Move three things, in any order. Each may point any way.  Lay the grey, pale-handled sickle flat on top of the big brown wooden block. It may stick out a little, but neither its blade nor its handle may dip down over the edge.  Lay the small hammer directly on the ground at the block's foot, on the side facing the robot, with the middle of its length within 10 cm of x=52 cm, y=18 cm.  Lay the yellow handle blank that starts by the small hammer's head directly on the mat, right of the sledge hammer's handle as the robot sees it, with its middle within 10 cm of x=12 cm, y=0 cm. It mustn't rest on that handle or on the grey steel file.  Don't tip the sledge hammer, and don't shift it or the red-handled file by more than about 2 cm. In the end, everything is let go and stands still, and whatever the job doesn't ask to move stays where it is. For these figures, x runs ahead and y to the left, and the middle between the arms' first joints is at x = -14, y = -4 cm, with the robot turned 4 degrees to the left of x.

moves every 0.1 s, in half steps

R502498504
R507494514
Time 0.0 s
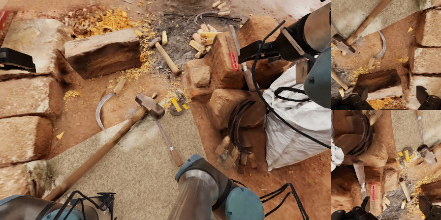C563 R567581337492588547401496490088 L411578318493587549401500486087

R516490530497500498500
R527482551495500497500
R536478576493500493500
R544476605491500492500
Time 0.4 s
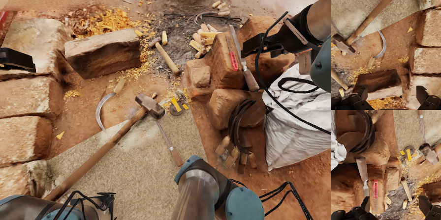C563 R570579343493589545401497490088 L411578318493587549401500486087

R550478635490498489500
R551484667489498488500
R548496698488498485500
R540512729489500483500
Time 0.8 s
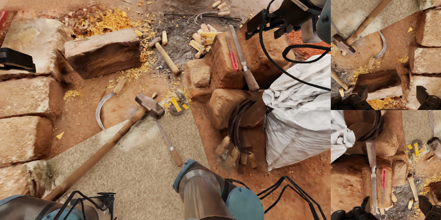C563 R576577361497591541401502489088 L411578318493587549401500486087

R525534755489500481500
R513532704493500486500
R495552721494500484500
R474576738495500482500
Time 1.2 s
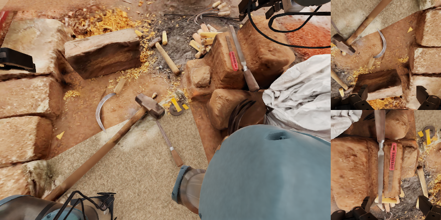C563 R578581388503593537401508489088 L411578318493587549401500486087

R474566691497500486500
R452590717498500484500
R426618734500502481500
R436600690500502486500
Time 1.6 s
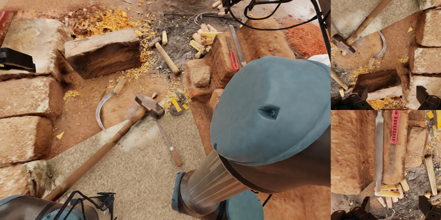C563 R574592415510593536402515489088 L411578318493587549401500486087

R408628707502502482500
R382656714502500482500
R400630669503500485500
R373658677504500483500
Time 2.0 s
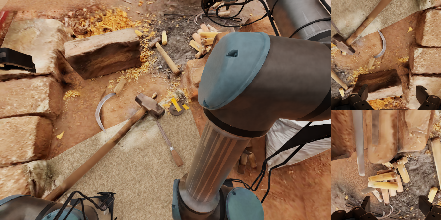C563 R562608439516592536403522490088 L411578318493587549401500486087

R349680674506500483500
R374648635504500486500
R352672632507500486500
R335688622507500486500
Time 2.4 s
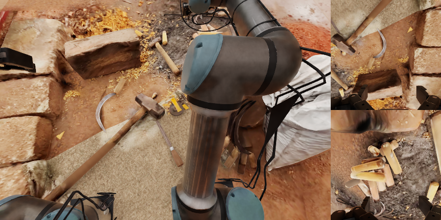C563 R546627457522590538405528490088 L411578318493587549401500486087

R366652592508500488500
R352668585508500488500
R346674572509500489500
R340682563510500488500
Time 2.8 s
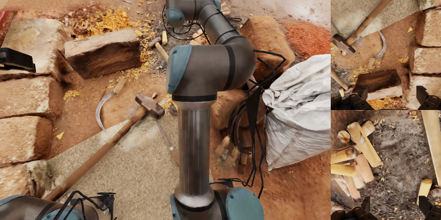C563 R528648468527587541406533491088 L411578318493587549401500486087

R340682551510500488500
R354666536511500490500
R379638524510500492500
R412602514506500494500
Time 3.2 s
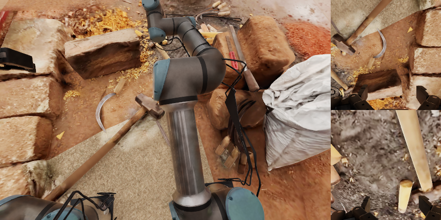C563 R510668473531584545408538493088 L411578318493587549401500486087

R443566506
R467538503
R483520501
R492508502
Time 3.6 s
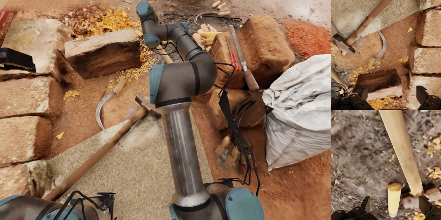C563 R505674473532583545408539493088 L411578318493587549401500486087

R496504502
hold
hold
hold
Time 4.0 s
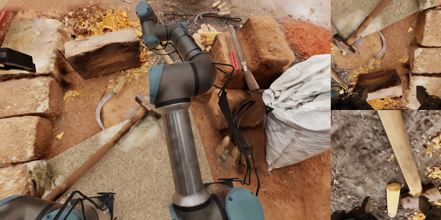C563 R505674474532583546408539493088 L411578318493587549401500486087

hold
hold
R502504501500500500460
R504510505500500500460
R505520510499500504460
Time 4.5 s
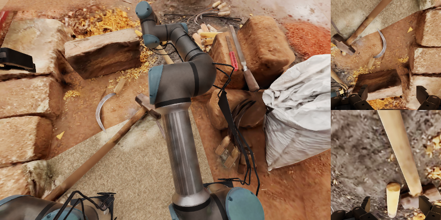C563 R505675474532583546408539493085 L411578318493587549401500486087

R506526516500502507490
R507532522498502511464
R507528519498502511479
R507528519499502509494
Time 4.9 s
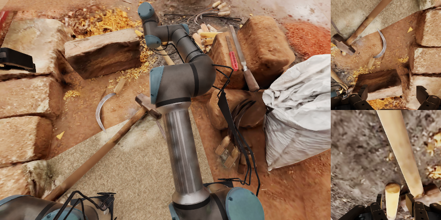C563 R505678476529584545407536493047 L411578318493587549401500486087

R508528517
R509526515
R509526515
R508524513
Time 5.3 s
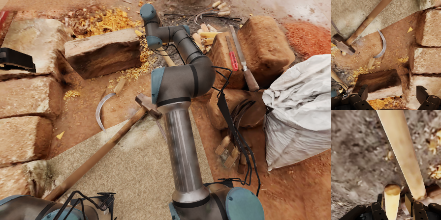C563 R506681478528585545406534494045 L411578318493587549401500486087

R508522513
R507520512
R507518512
R506516509
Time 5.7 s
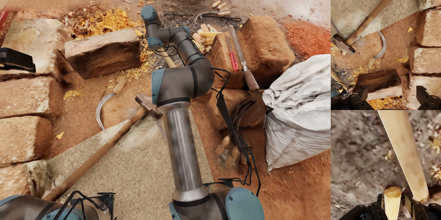C563 R507684479528585545406534494045 L411578318493587549401500486087

R506514509
R506512506
R506512506
R504508505
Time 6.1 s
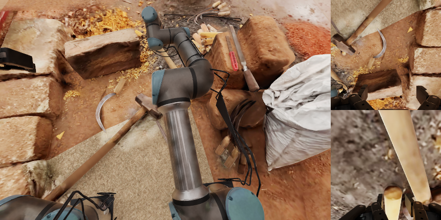C563 R508685480528585545406534494045 L411578318493587549401500486087

R504508505
R504508505
R502508504
R502508504
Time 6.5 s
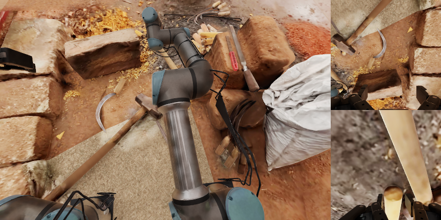C563 R508686481528585545406534494045 L411578318493587549401500486087

R502508504
R504508505
R504508505
R505506503
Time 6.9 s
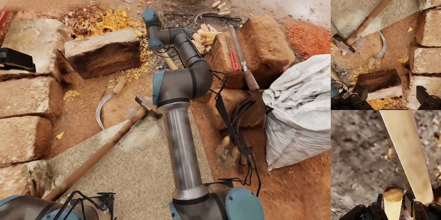C563 R508687481528585545406534494045 L411578318493587549401500486087

R505506503
R505506503
R502506504
R502506504499500502460
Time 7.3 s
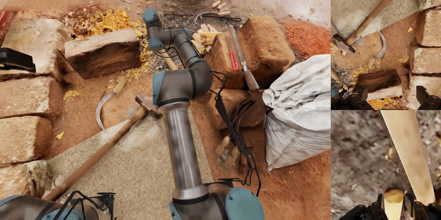C563 R508688481528585545406534494045 L411578318493587549401500486087

R502506504499500502460
R503504502500500500460
R502502501
R502502501500500500462
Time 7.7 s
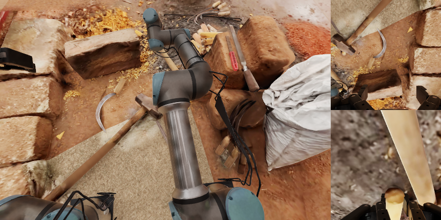C563 R508688482527585545406533494033 L411578318493587549401500486087

R502502501500500500467
R502502501500500500467
R497476491500500500467
R490450479
R485414450499502504490
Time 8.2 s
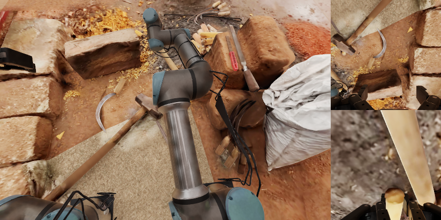C563 R508687481527585544406533494033 L411578318493587549401500486087

R481380426500502507490
R482368395501506513490
R486368371501508520490
R491400394502506516490
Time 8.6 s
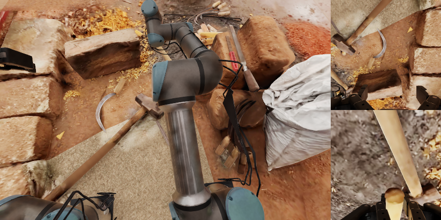C563 R506673470524587544404529496033 L411578318493587549401500486087

R494404381501508520490
R496406374501508520490
R496400359502510523490
R499392347502510525490
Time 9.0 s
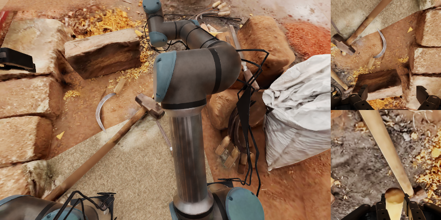C563 R506662455519588543402521499033 L411578318493587549401500486087

R499414380501508520490
R500414376502508523490
R500410371502508523490
R500404361501510524490
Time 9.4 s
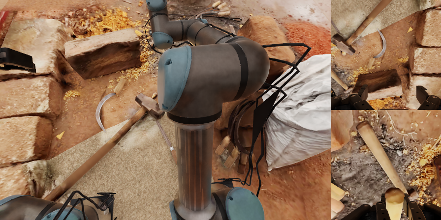C563 R505651440512589543401512503033 L411578318493587549401500486087

R500398354501510524490
R500410369502510523490
R499422387502508518490
R501446422501506513490
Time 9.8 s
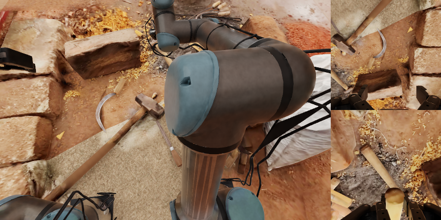C563 R505640424505590543400503507033 L411578318493587549401500486087

R501464451502504508490
R500480474
R500488486
R500492493
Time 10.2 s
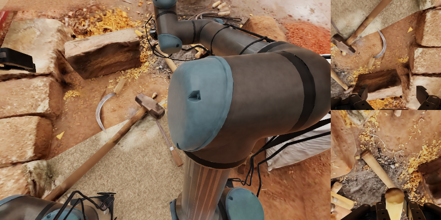C563 R505637420504590543400500508033 L411578318493587549401500486087

R501494496
R501494498
R501496498
R500496500
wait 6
R492504490
R469522463
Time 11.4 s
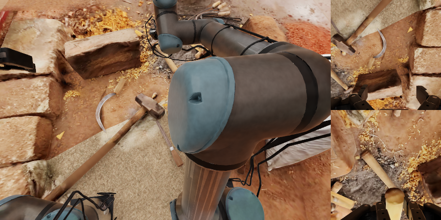C563 R505637419503590544400500508033 L411578318493587549401500486087

R434548421497500501490
R397578366
R367606308494500501490
R391590334
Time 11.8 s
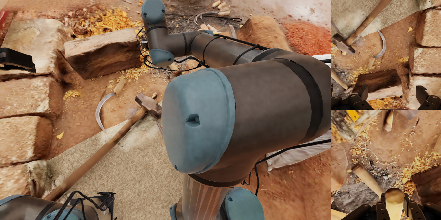C563 R494645405503590543400499508033 L411578318493587549401500486087

R384606290
R386618247
R412596287
R418608241
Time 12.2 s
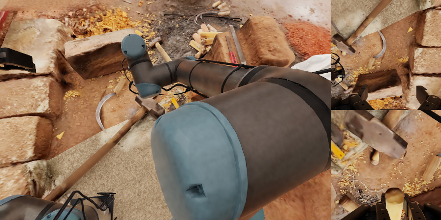C563 R481657379503591541400499508033 L411578318493587549401500486087

R447578306
R456590259
R474596221
R484578268
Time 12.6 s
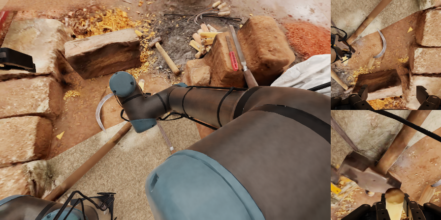C563 R474668351503591541400499508033 L411578318493587549401500486087

R506580241
R530576233502500497490
R530560288
R548556288
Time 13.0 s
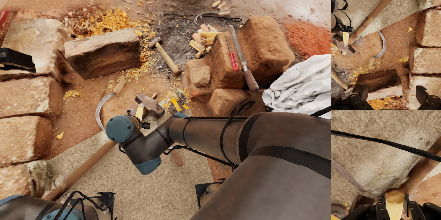C563 R475676324503591542400500508033 L411578318493587549401500486087

R558548304
R562542323503500499490
R556532360
R541520405
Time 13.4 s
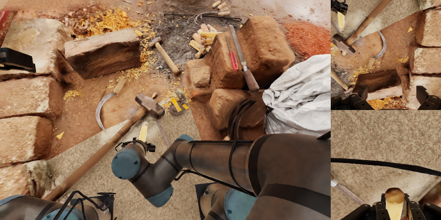C563 R482682300503590543400500508033 L411578318493587549401500486087

R527512444
R514506471
R509504487
R504502493
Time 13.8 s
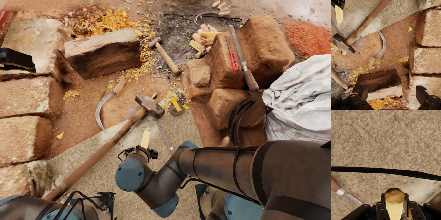C563 R484683295503590543400500508033 L411578318493587549401500486087

R502502497
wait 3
R503512499
R503520499
R503528499
R503530499
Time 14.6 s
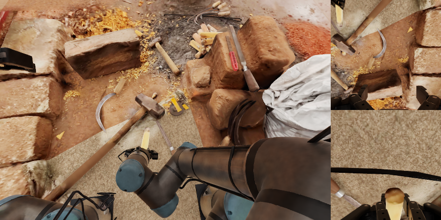C563 R485685295503590543400500508033 L411578318493587549401500486087

R501530498
R501530498
R501528498
R501526498
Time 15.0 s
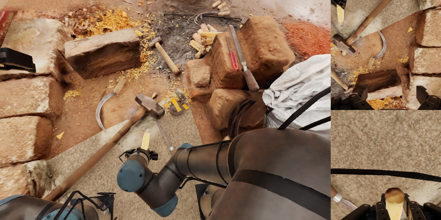C563 R485688294503590543400500508033 L411578318493587549401500486087

R500522500
R502520501
R502518501
R503516499
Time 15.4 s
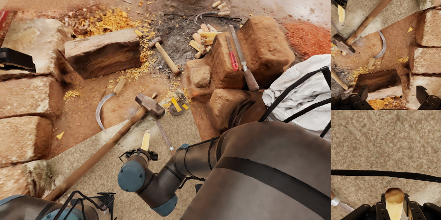C563 R485691294503590543400500508033 L411578318493587549401500486087

R503516499
R503514499
R500512500
R500510500
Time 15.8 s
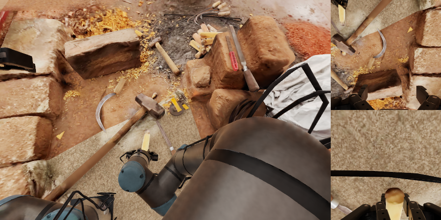C563 R485692294503590543400500508033 L411578318493587549401500486087

R500510500
R500510500
R500510500
R500508500
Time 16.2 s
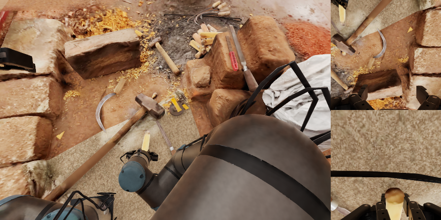C563 R485693294503590543400500508033 L411578318493587549401500486087

R500508500
R500508500
R500510500
R502510501
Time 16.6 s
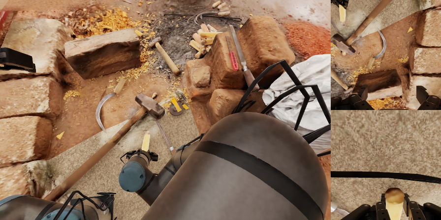C563 R485694294503590543400500508033 L411578318493587549401500486087

R502510501
R502510501
R502506501
R502506501
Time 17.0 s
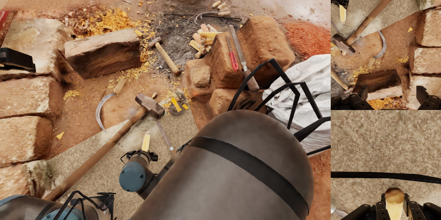C563 R485695295503590543400500508033 L411578318493587549401500486087

R501504498
hold
hold
hold
R500500500500500500525
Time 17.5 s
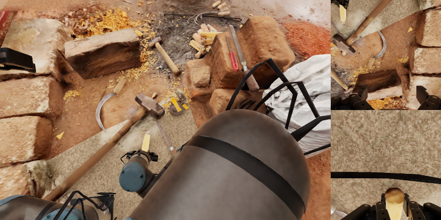C563 R485695294503590543400500508033 L411578318493587549401500486087

R502500501500500500525
R502498501500500500525
R502496501500500500525
R501472496500500500525
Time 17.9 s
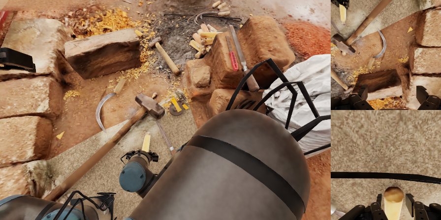C563 R485695294503590543400500508053 L411578318493587549401500486087

R500446488500500500511
R509406487
R517372485
R537352498500496500500
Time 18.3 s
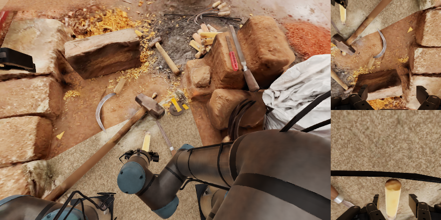C563 R485685293503590543400500508058 L411578318493587549401500486087

R557342508502494501500
R580346528502494501500
R595354541502492501500
R608360551502492501500
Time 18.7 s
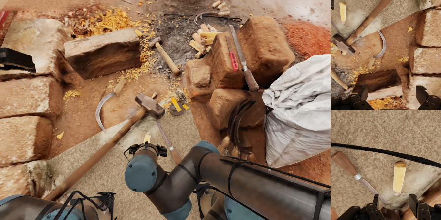C563 R494667296502590544400499506058 L411578318493587549401500486087

R613366557502492501500
R589400543502494501500
R590402545502494501500
R591398547502494501500
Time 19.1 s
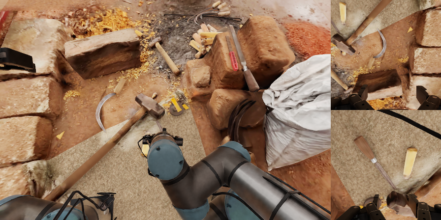C563 R505653302500590544400499503058 L411578318493587549401500486087

R598386554503492502500
R607376560503492502500
R613372561503492502500
R614368563503492502500
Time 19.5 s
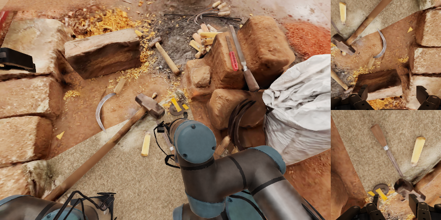C563 R518639309498589545400498500058 L411578318493587549401500486087

R589398546502494501500
R589398546503494499500
R591396547503494499500
R598386554503492502500
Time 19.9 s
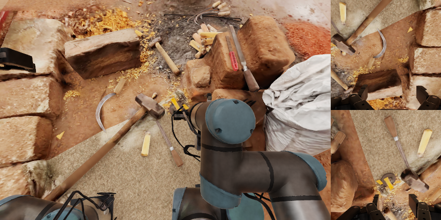C563 R529626316497589546400498497058 L411578318493587549401500486087

R607376560503492502500
R613370561503492502500
R586398547503494502500
R588396548502494501500
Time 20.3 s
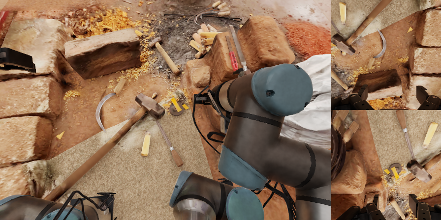C563 R541612323495588546400497494058 L411578318493587549401500486087

R588398548502494501500
R593392551502494501500
R585402546502494501500
R574416541502494501500
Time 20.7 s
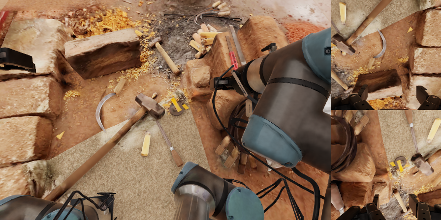C563 R552600328493588547400497491058 L411578318493587549401500486087

R551442528
R533462519
R518480509
R509490504
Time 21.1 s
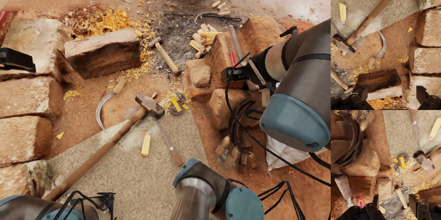C563 R557594331492588547401496490058 L411578318493587549401500486087

R503494502
R502496501
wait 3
L503502507
L507512526496502502500
L516526556491506503500
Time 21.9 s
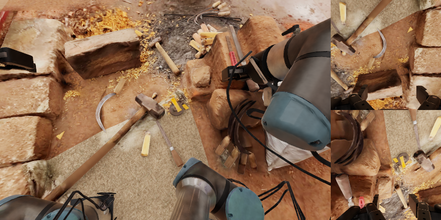C563 R557594331492588547401496490058 L411579318493587549401500486087

L527546594487510506500
L537568629481514507500
L549598663476518508500
L559632689470520509500
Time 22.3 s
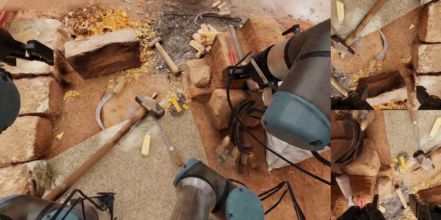C563 R557594331492588547401496490058 L415586333493591542400496491087

L565668707467524510500
L553640664474520507500
L557670666473520509500
L559700665471522508500
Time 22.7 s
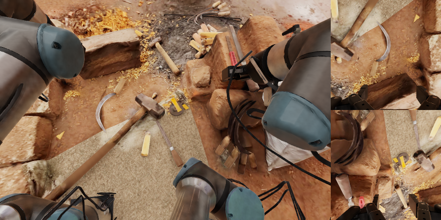C563 R557594331492588547401496490058 L422605355492595531400492501087

L547666629477518506500
L552702632472520506500
L555734629470522506500
L543692599475518505500
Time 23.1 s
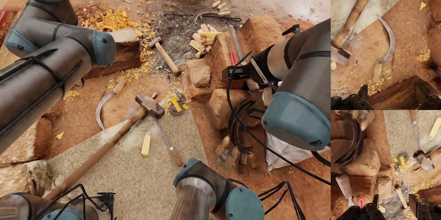C563 R557594331492588547401496490058 L429629372492598520401490510087

L545724596475518505500
L544742586473520504500
L534696565479516503500
L533712555478516505500
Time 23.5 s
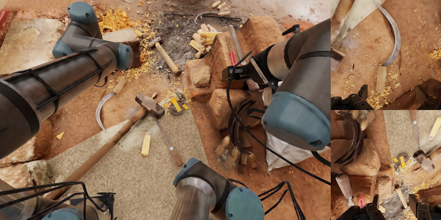C563 R557594331492588547401496490058 L433655382491599511402489519087

L531714544479516503500
L528714535479516503500
L524696525482514502500
L518652516484510502500
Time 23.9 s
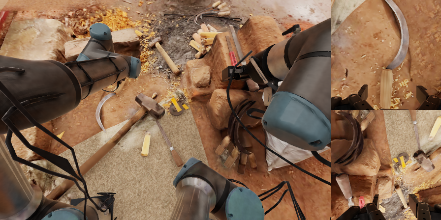C563 R557594331492588547401496490058 L437680387490599503404490526087

L512602508490508501500
L507560504494504501500
L505532503
L503516502
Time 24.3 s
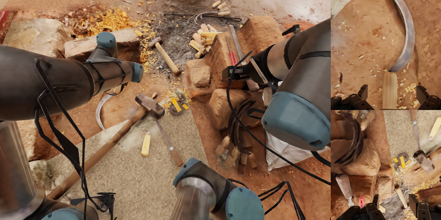C563 R557594331492588547401496490058 L438689387490599500405490528087

L502508501
L502504501
hold
hold
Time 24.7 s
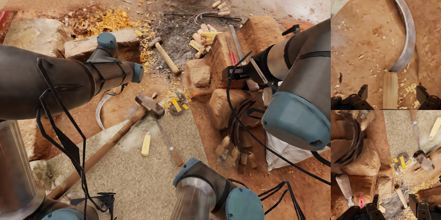C563 R557594331492588547401496490058 L438690387490599500405490528087

L500508500500500500472
L499514502500500500472
L499522502500502500472
L497528501
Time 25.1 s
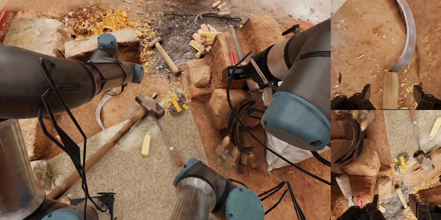C563 R557594331492588547401496490058 L438691388490599500405490528071

L497532501500502500481
L496532499
L496532499
L496530499
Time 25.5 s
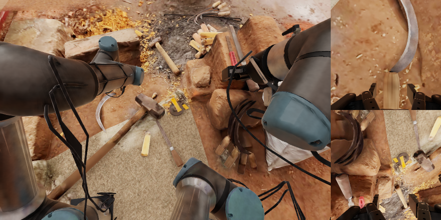C563 R557594331492588547401496490058 L438694388490599500405490529059

L496528499
L496524499500502500500
L494522498
L494520498
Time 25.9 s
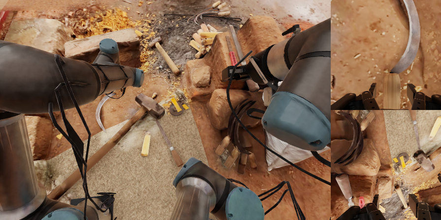C563 R557594331492588547401496490058 L438697388490599500405490530059

L494518498
L496516499
L496516499
L497512498
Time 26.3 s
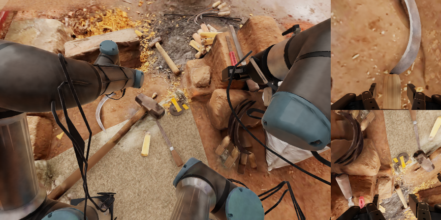C563 R557594331492588547401496490058 L437699388490599500405490530059

L497510498
L497510498
L497510498
L497510498
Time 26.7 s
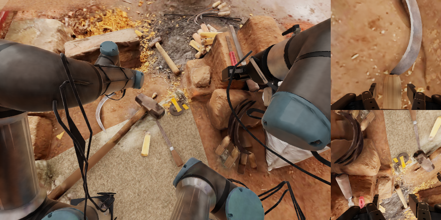C563 R557594331492588547401496490058 L437700388490599500405490530059

L496510499
L496510499
L496510499
L496510499
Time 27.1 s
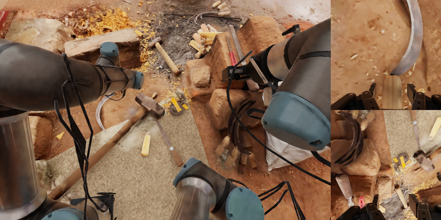C563 R557594331492588547401496490058 L437701388490599500405490530059

L496510499
L497510498
L497508498
L497508498500500500460
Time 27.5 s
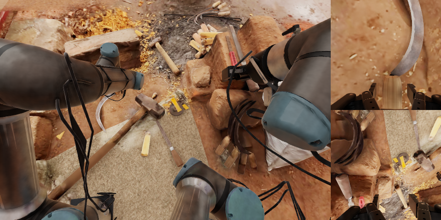C563 R557594331492588547401496490058 L437702388490599500405490530059

L497508498500500500460
L497506498500500500460
L497504498
L497502498500500500460
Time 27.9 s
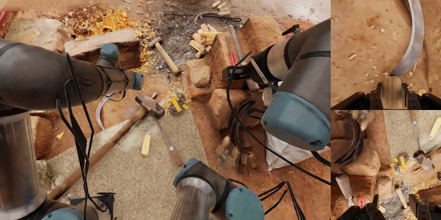C563 R557594331492588547401496490058 L437703388490599501405490530038

L497502498500500500462
L497502498500500500462
L497502498499500502462
L497502498
L497502498
L497474498
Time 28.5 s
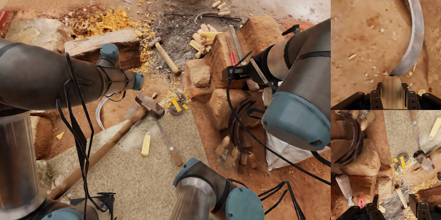C563 R557594331492588547401496490058 L437703388490599501405490530038

L497448498
L499404504
L503364514501502498490
L505344525502518497490
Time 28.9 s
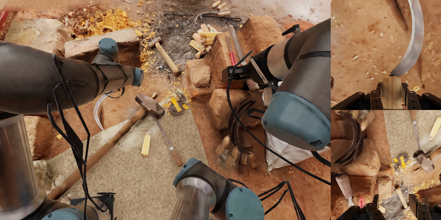C563 R557594331492588547401496490058 L437694388489599500405490531038

L507334533503532495490
L508334543503546495490
L508334550504556493490
L508334558506560494490
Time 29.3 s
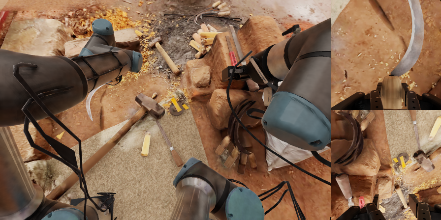C563 R557594331492588547401496490058 L438675393491600503412491546038

L508334560506564494490
L509334563506564494490
L511334564506564494490
L512336563504564493490
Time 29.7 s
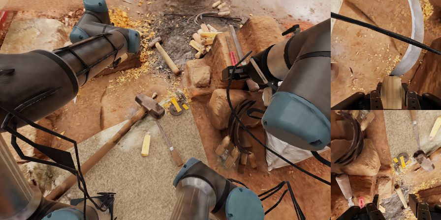C563 R557594331492588547401496490058 L439656400495600506427492568038

L510338561504562493490
L508358553504554493490
L507378545504546493490
L504414531505532496490
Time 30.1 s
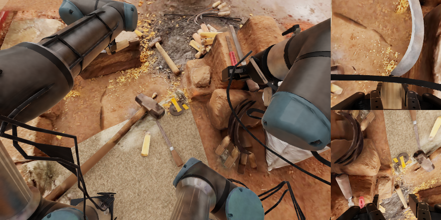C563 R557594331492588547401496490058 L440639407500600509444493583038

L501444520504520498490
L501468510501512498490
L499482504
L501490503
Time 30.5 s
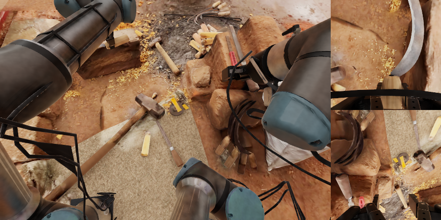C563 R557594331492588547401496490058 L441634409501600509450492586038

L499494502
L499496502
hold
hold
L500498512
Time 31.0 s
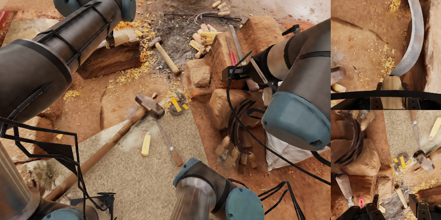C563 R557594331492588547401496490058 L441634409501600509450493587038

L504502538500506500490
L510508576501514498490
L515516617501522498490
L515528649502530497490
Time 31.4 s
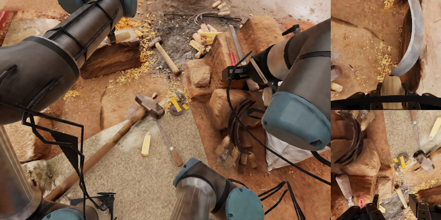C563 R557594331492588547401496490058 L442634417502600509455493589038

L516540666502536497490
L513552666504538498490
L509558654504536498490
L507558629504532498490
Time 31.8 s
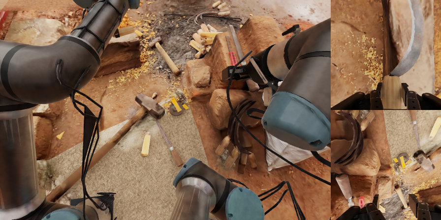C563 R557594331492588547401496490058 L443640437505599510469492595038

L504550596502526497490
L503534562501518498490
L501522534501510498490
L501512517
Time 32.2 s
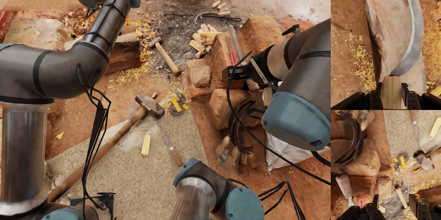C563 R557594331492588547401496490058 L444644446507599510477491597038

L500506507
L501504503
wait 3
L500506500
L500512500
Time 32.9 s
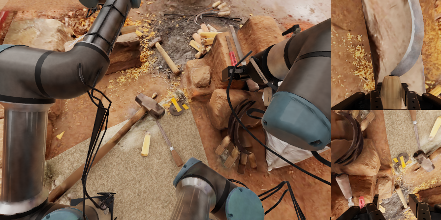C563 R557594331492588547401496490058 L444645447507599511477491597038

L500516500
L500518500
L500516500
L500516500
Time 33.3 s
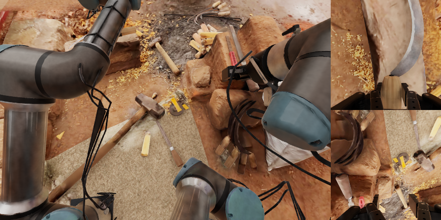C563 R557594331492588547401496490058 L444647447507599511477491597038

L500516500
L500516500
L500512500
L501512498
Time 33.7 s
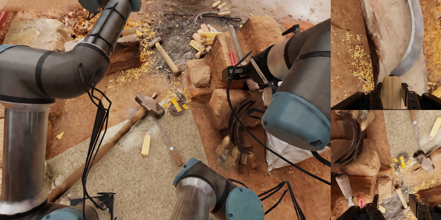C563 R557594331492588547401496490058 L444648447507599511477491597038

L499510497
L499510497
L500510500
L500508500
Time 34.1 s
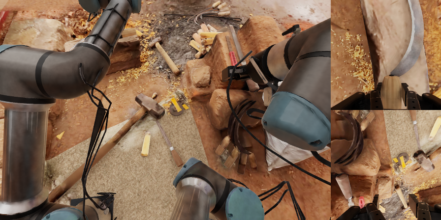C563 R557594331492588547401496490058 L444649447507599511477491597038

L500508500
L500510500
L501510498
L501510498
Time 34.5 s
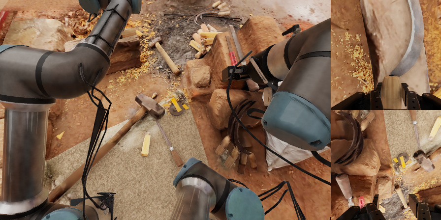C563 R557594331492588547401496490058 L444650447507599511477491597038

L499510497
L500510500
L500508500
L500506500
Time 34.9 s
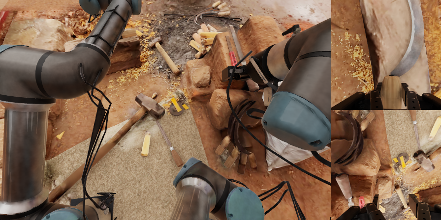C563 R557594331492588547401496490058 L444651447507599511477491597038

L500504500
L499504497
hold
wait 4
L500500500500500500524
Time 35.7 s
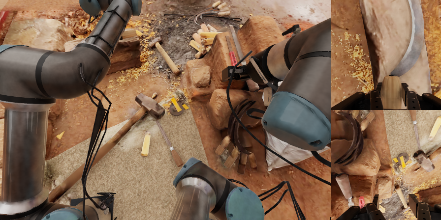C563 R557594331492588547401496490058 L444652447507599511477491597038

L500500500500500500524
L500498500500500500524
L500496500500500500524
L499468494500500500524
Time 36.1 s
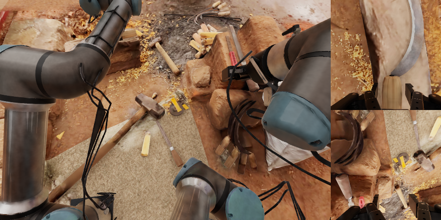C563 R557594331492588547401496490058 L444651447507599511477491597058

L498438492500500500509
L516412487499490497500
L535388482502480494500
L567386482504464491500
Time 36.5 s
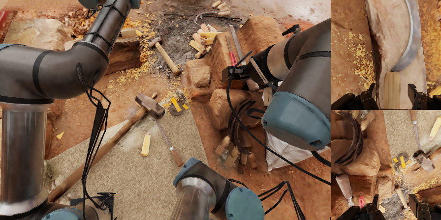C563 R557594331492588547401496490058 L445643446507599511474491596062

L595390478506452487500
L612396478508444484500
L623402475508440481500
L628404476508436481500
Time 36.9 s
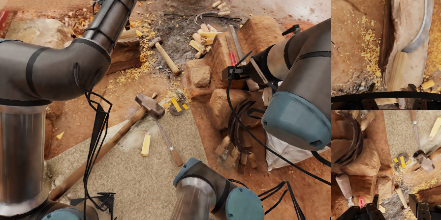C563 R557594331492588547401496490058 L457631443511598516453491588062

L631406475508436481500
L632406476508436481500
L632406476508436481500
L617416478506442483500
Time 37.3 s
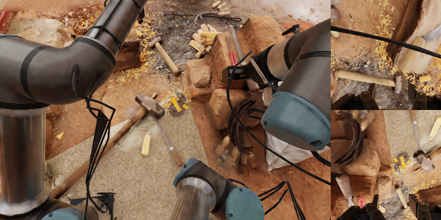C563 R557594331492588547401496490058 L473620441513597522431493572062

L603426481505448484500
L572448485505464489500
L547464490503478492500
L526478493502488497500
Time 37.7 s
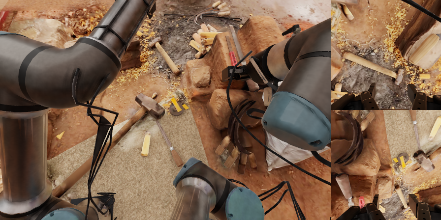C563 R557594331492588547401496490058 L482613439514596526419496559062

L515488495501494498500
L508492495
L505494496
L504496498
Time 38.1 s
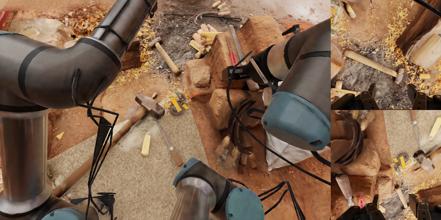C563 R557594331492588547401496490058 L483613439514595526418496557062

L504496498
L503496499
L501496498
L501496498
L501496498
L501496498
L501496498
L501496498
L501496498
hold
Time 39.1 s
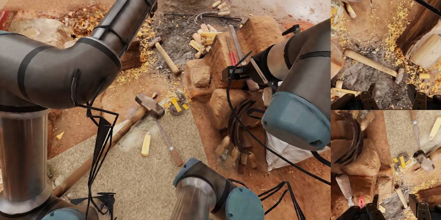C563 R557594331492588547401496490058 L483612439514595527418496557062

hold
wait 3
L502506504500498500500
L504518512501492498500
L510538525502482497500
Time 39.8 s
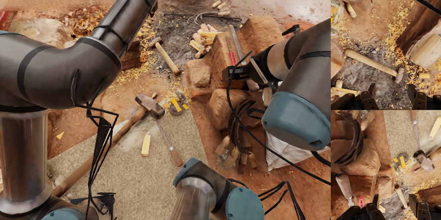C563 R557594331492588547401496490058 L484612439514595527417496556062

L518566543503468495500
L522596557503456492500
L528618571504444491500
L531638580505436489500
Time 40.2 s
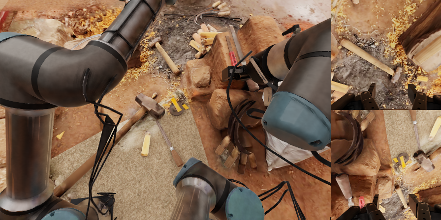C563 R557594331492588547401496490058 L486622445512594531409498541062

L535656585507428486500
L539668587509422482500
L538676584511418479500
L539680580511416476500
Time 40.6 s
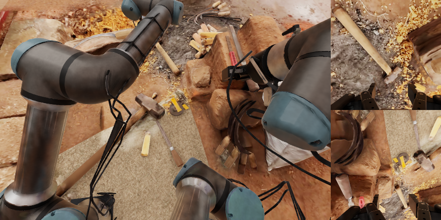C563 R557594331492588547401496490058 L491640455507593537401504511062

L534680572512416474500
L532678564512420474500
L529666555512424474500
L525652545514432475500
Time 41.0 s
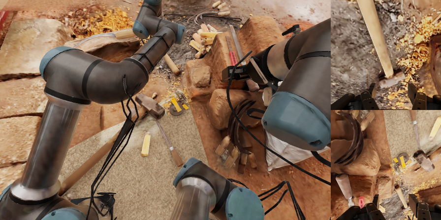C563 R557594331492588547401496490058 L495661463503590543404514478062

L519632536511440479500
L516610527510452480500
L510582518507464486500
L507554512504478491500
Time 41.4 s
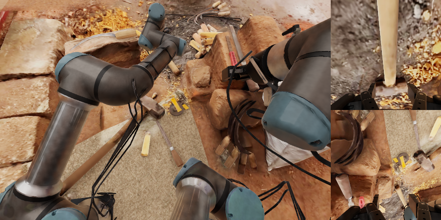C563 R557594331492588547401496490058 L497674467501588548412523459062

L503534507503488495500
L502520504501494498500
L501512503
L502510501
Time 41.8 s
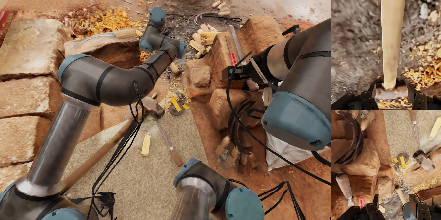C563 R557594331492588547401496490058 L497677467500587549414525455062

L502508501
L502506501
L500506500
L500504500
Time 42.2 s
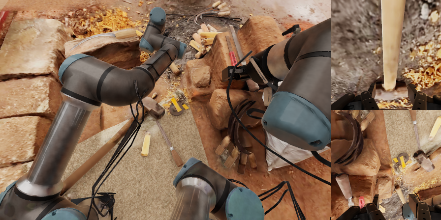C563 R557594331492588547401496490058 L497677467500587549414525455062

hold
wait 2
L500512507501500498494
L500522512502500497494
L501530517502500497494
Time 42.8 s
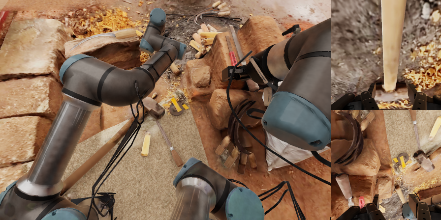C563 R557594331492588547401496490058 L497679468500587549414525455061

L500532519
L497532519502500497500
L498530518
L498528518
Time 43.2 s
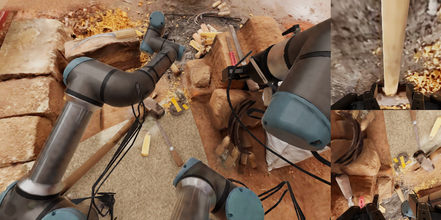C563 R557594331492588547401496490058 L498683470502587550415527456056

L499526516
L497522515
L498520513
L498520511
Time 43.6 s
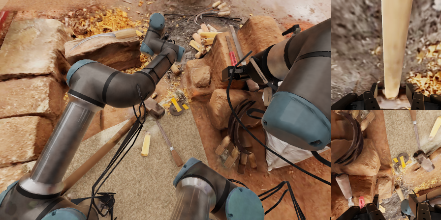C563 R557594331492588547401496490058 L498685472502587550415527456056

L498518511
L496516509
L497514508
L497512508
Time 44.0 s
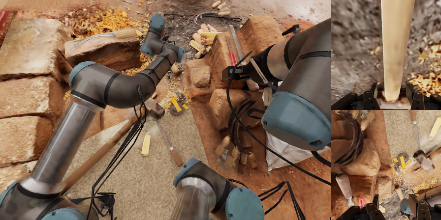C563 R557594331492588547401496490058 L498687473502587550415527456056

L496512507
L496510507
L497510505
L497508505
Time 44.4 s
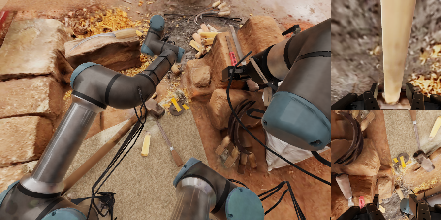C563 R557594331492588547401496490058 L498689474502587550415527456056

L497508505
L497508505
L497508505
L495508504
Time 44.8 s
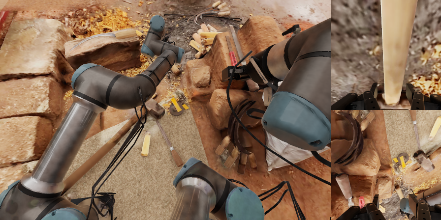C563 R557594331492588547401496490058 L498689474502587550415527456056

L495508504
L495508504
L497508505
L497508505
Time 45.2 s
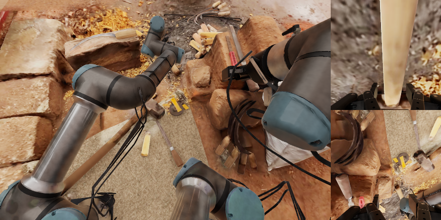C563 R557594331492588547401496490058 L498690475502587550415527456056

L497506505500500500460
L496506502500500500460
L496504502500500500460
L496502502
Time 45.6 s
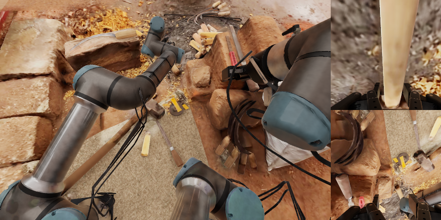C563 R557594331492588547401496490058 L498691475502587550415527456039

L496500502500500500460
L497500501500500500468
L497500501500500500469
L497500501500500500469
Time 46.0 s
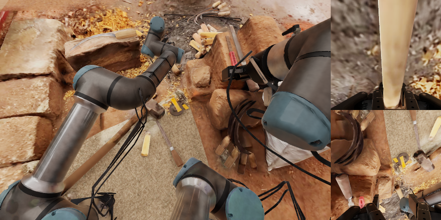C563 R557594331492588547401496490058 L498691475502587550415527456031

L499474494
L498448489
L500412467500504500490
L502374449502508501490
L506360421505520503490
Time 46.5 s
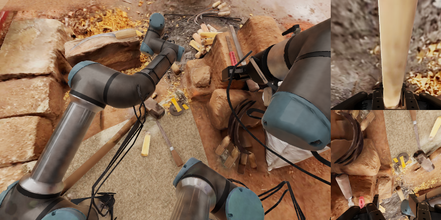C563 R557594331492588547401496490058 L498684471502587549414527457031

L508360396507532504490
L508368374508540505490
L507400397507534504490
L508404388507536504490
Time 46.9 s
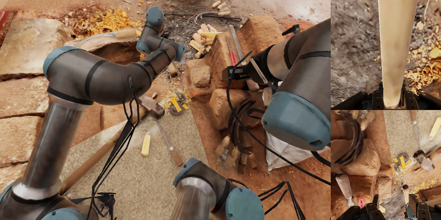C563 R557594331492588547401496490058 L499670459507586550408525469031

L507404383507538504490
L509398370507542507490
L509390358507546507490
L508412388507536504490
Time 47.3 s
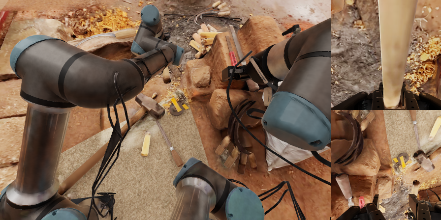C563 R557594331492588547401496490058 L500660444513585550404523486031

L508410386507536504490
L508412386507536504490
L509406377507540507490
L508412388507536504490
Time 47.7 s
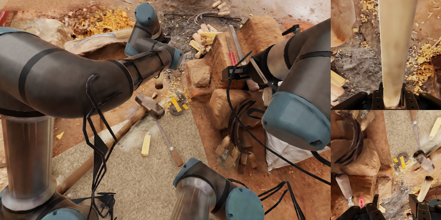C563 R557594331492588547401496490058 L501650430519585550402521501031

L507422402507532504490
L506444432505522503490
L504462457503514502490
L503474478502508501490
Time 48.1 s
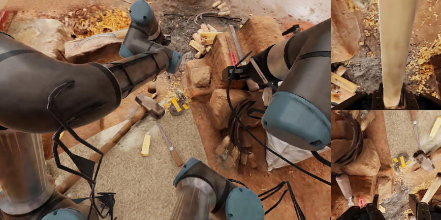C563 R557594331492588547401496490058 L501644420522584549403519511031

L500482488
L501486496
L499490497
L501490498
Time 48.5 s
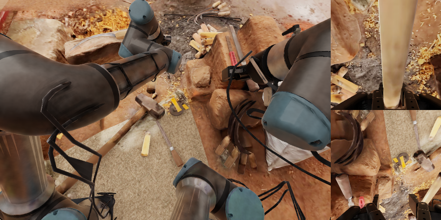C563 R557594331492588547401496490058 L501643419523584549403519513031

L501490498
L500490500
L498494499
L491506499502506501490
L479524499501516506490
L467544500500526507490
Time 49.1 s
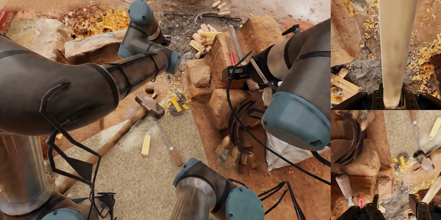C563 R557594331492588547401496490058 L501643419523584548403518515031

L451566499500536512490
L438588496498544513490
L426604492500552514490
L417614489500560514490
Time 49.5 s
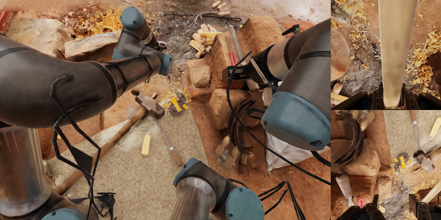C563 R557594331492588547401496490058 L494653419527586543406513532031

L411622483503566514490
L407626478504570512490
L403626473505570510490
L404624468507570507490
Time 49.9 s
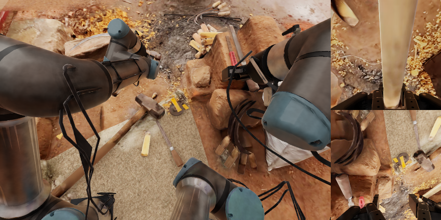C563 R557594331492588547401496490058 L484668416533587536418508557031

L406618465508568505490
L410610463511566502490
L417600463513562502490
L424588463513556499490
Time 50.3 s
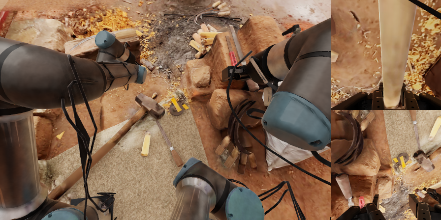C563 R557594331492588547401496490058 L473681412541587529437504578031

L436574466513548499490
L448558471511538498490
L461542479508528498490
L474526485506518499490
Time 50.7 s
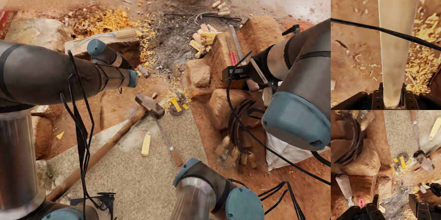C563 R557594331492588547401496490058 L466689408546585525452500588031

L484516492503510499490
L491508496
L494504498
L496502499
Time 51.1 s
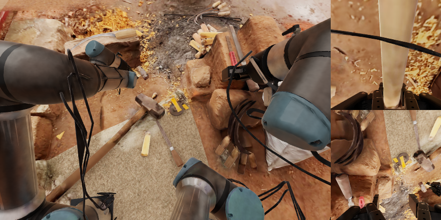C563 R557594331492588547401496490058 L465690407547585524455499589031

hold
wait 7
L502508501
L502514501
L502520501
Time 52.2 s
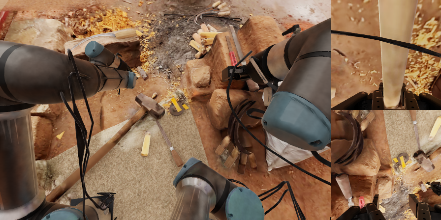C563 R557594331492588547401496490058 L465691407547585524455500589031

L502522501
L502522501
L502522501
L502520501
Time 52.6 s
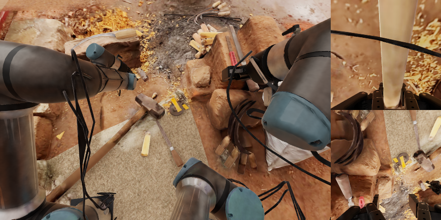C563 R557594331492588547401496490058 L465694407547585524455500589031

L502518501
L502516501
L502514501
L502512501
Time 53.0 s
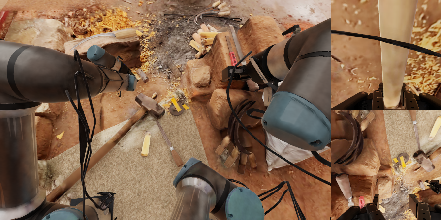C563 R557594331492588547401496490058 L465696407547585524455500589031

L501512503
L502508504
L502508504
L502506504
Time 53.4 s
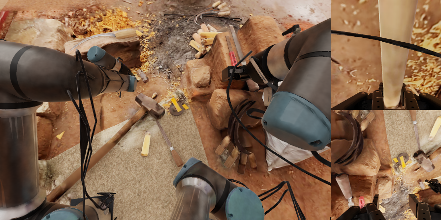C563 R557594331492588547401496490058 L465698407547585524455500589031

L502506501
L502506501
L502506501
L502506501
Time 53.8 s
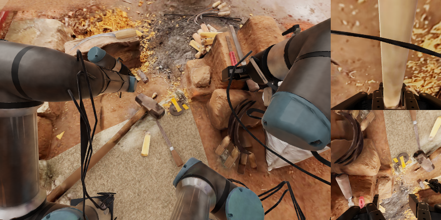C563 R557594331492588547401496490058 L465699407547585524455500589031

L502508501
L502508501
L502508501
L502508501
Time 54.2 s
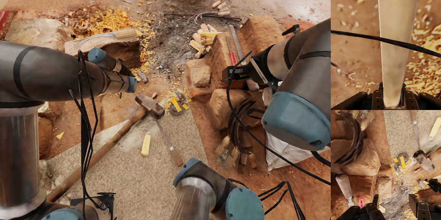C563 R557594331492588547401496490058 L465700407547585524455500589031

L502506501
L502504504
L502502504
hold
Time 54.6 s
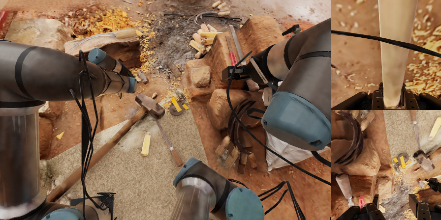C563 R557594331492588547401496490058 L465701407547585524455500589031

hold
hold
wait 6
L498500499500500500527
L498498499500500500527
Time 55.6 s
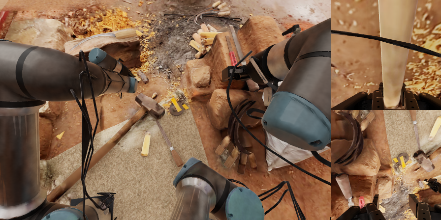C563 R557594331492588547401496490058 L465700408547585524455499589031

L498498499500500500527
L498496499500500500527
L488476492500500500526
L477456485500500500511
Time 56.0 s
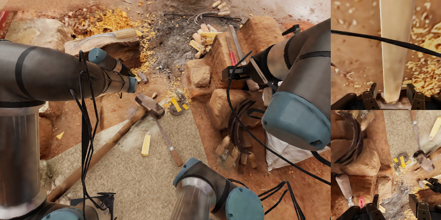C563 R557594331492588547401496490058 L465699408547585525455499589058

L459426471
L444400461
L439378451
L438364441
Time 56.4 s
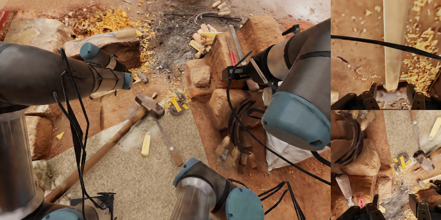C563 R557594331492588547401496490058 L459688404547585525455499589058

L443360437
L447362435
L456382443
L463402450
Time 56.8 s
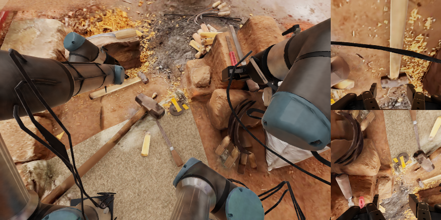C563 R557594331492588547401496490058 L453672397547585525455499589058

L475434465
L485460476
L491480485
L494492491
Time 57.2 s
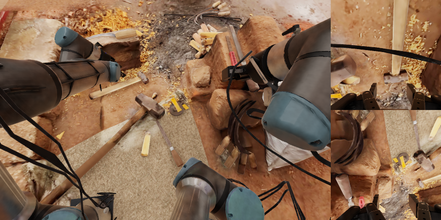C563 R557594331492588547401496490058 L451665394547585525455499589058

L496498495
L497502498
hold
L500504500
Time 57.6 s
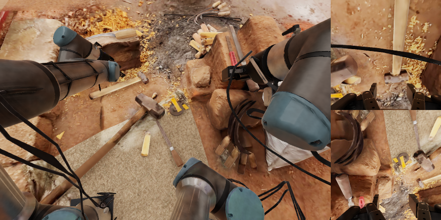C563 R557594331492588547401496490058 L451665393547585525455499589058

L500504500
L502504501
L502504501
L502504501
L502504501
L502504501
L502504501
L502504501
L502504501
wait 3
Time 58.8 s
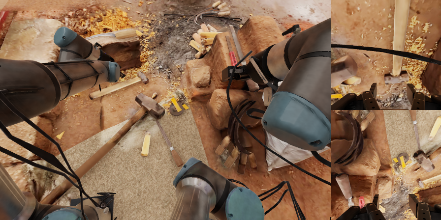C563 R557594331492588547401496490058 L451665393547585525455499589058

hold
hold
hold
hold
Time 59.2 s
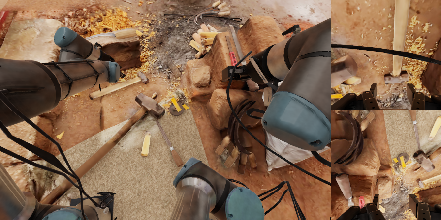C563 R557594331492588547401496490058 L451665393547585524455499589058

hold
hold
hold
hold
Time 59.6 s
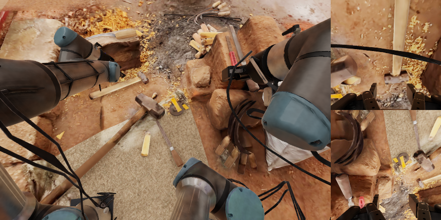C563 R557594331492588547401496490058 L451665393547585525455499589058

hold
hold
hold
hold
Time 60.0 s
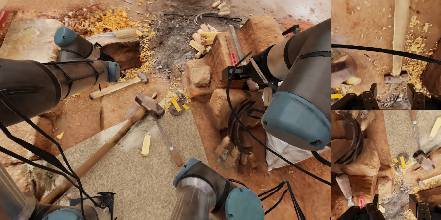C563 R557594331492588547401496490058 L451665393547585524455499589058

done
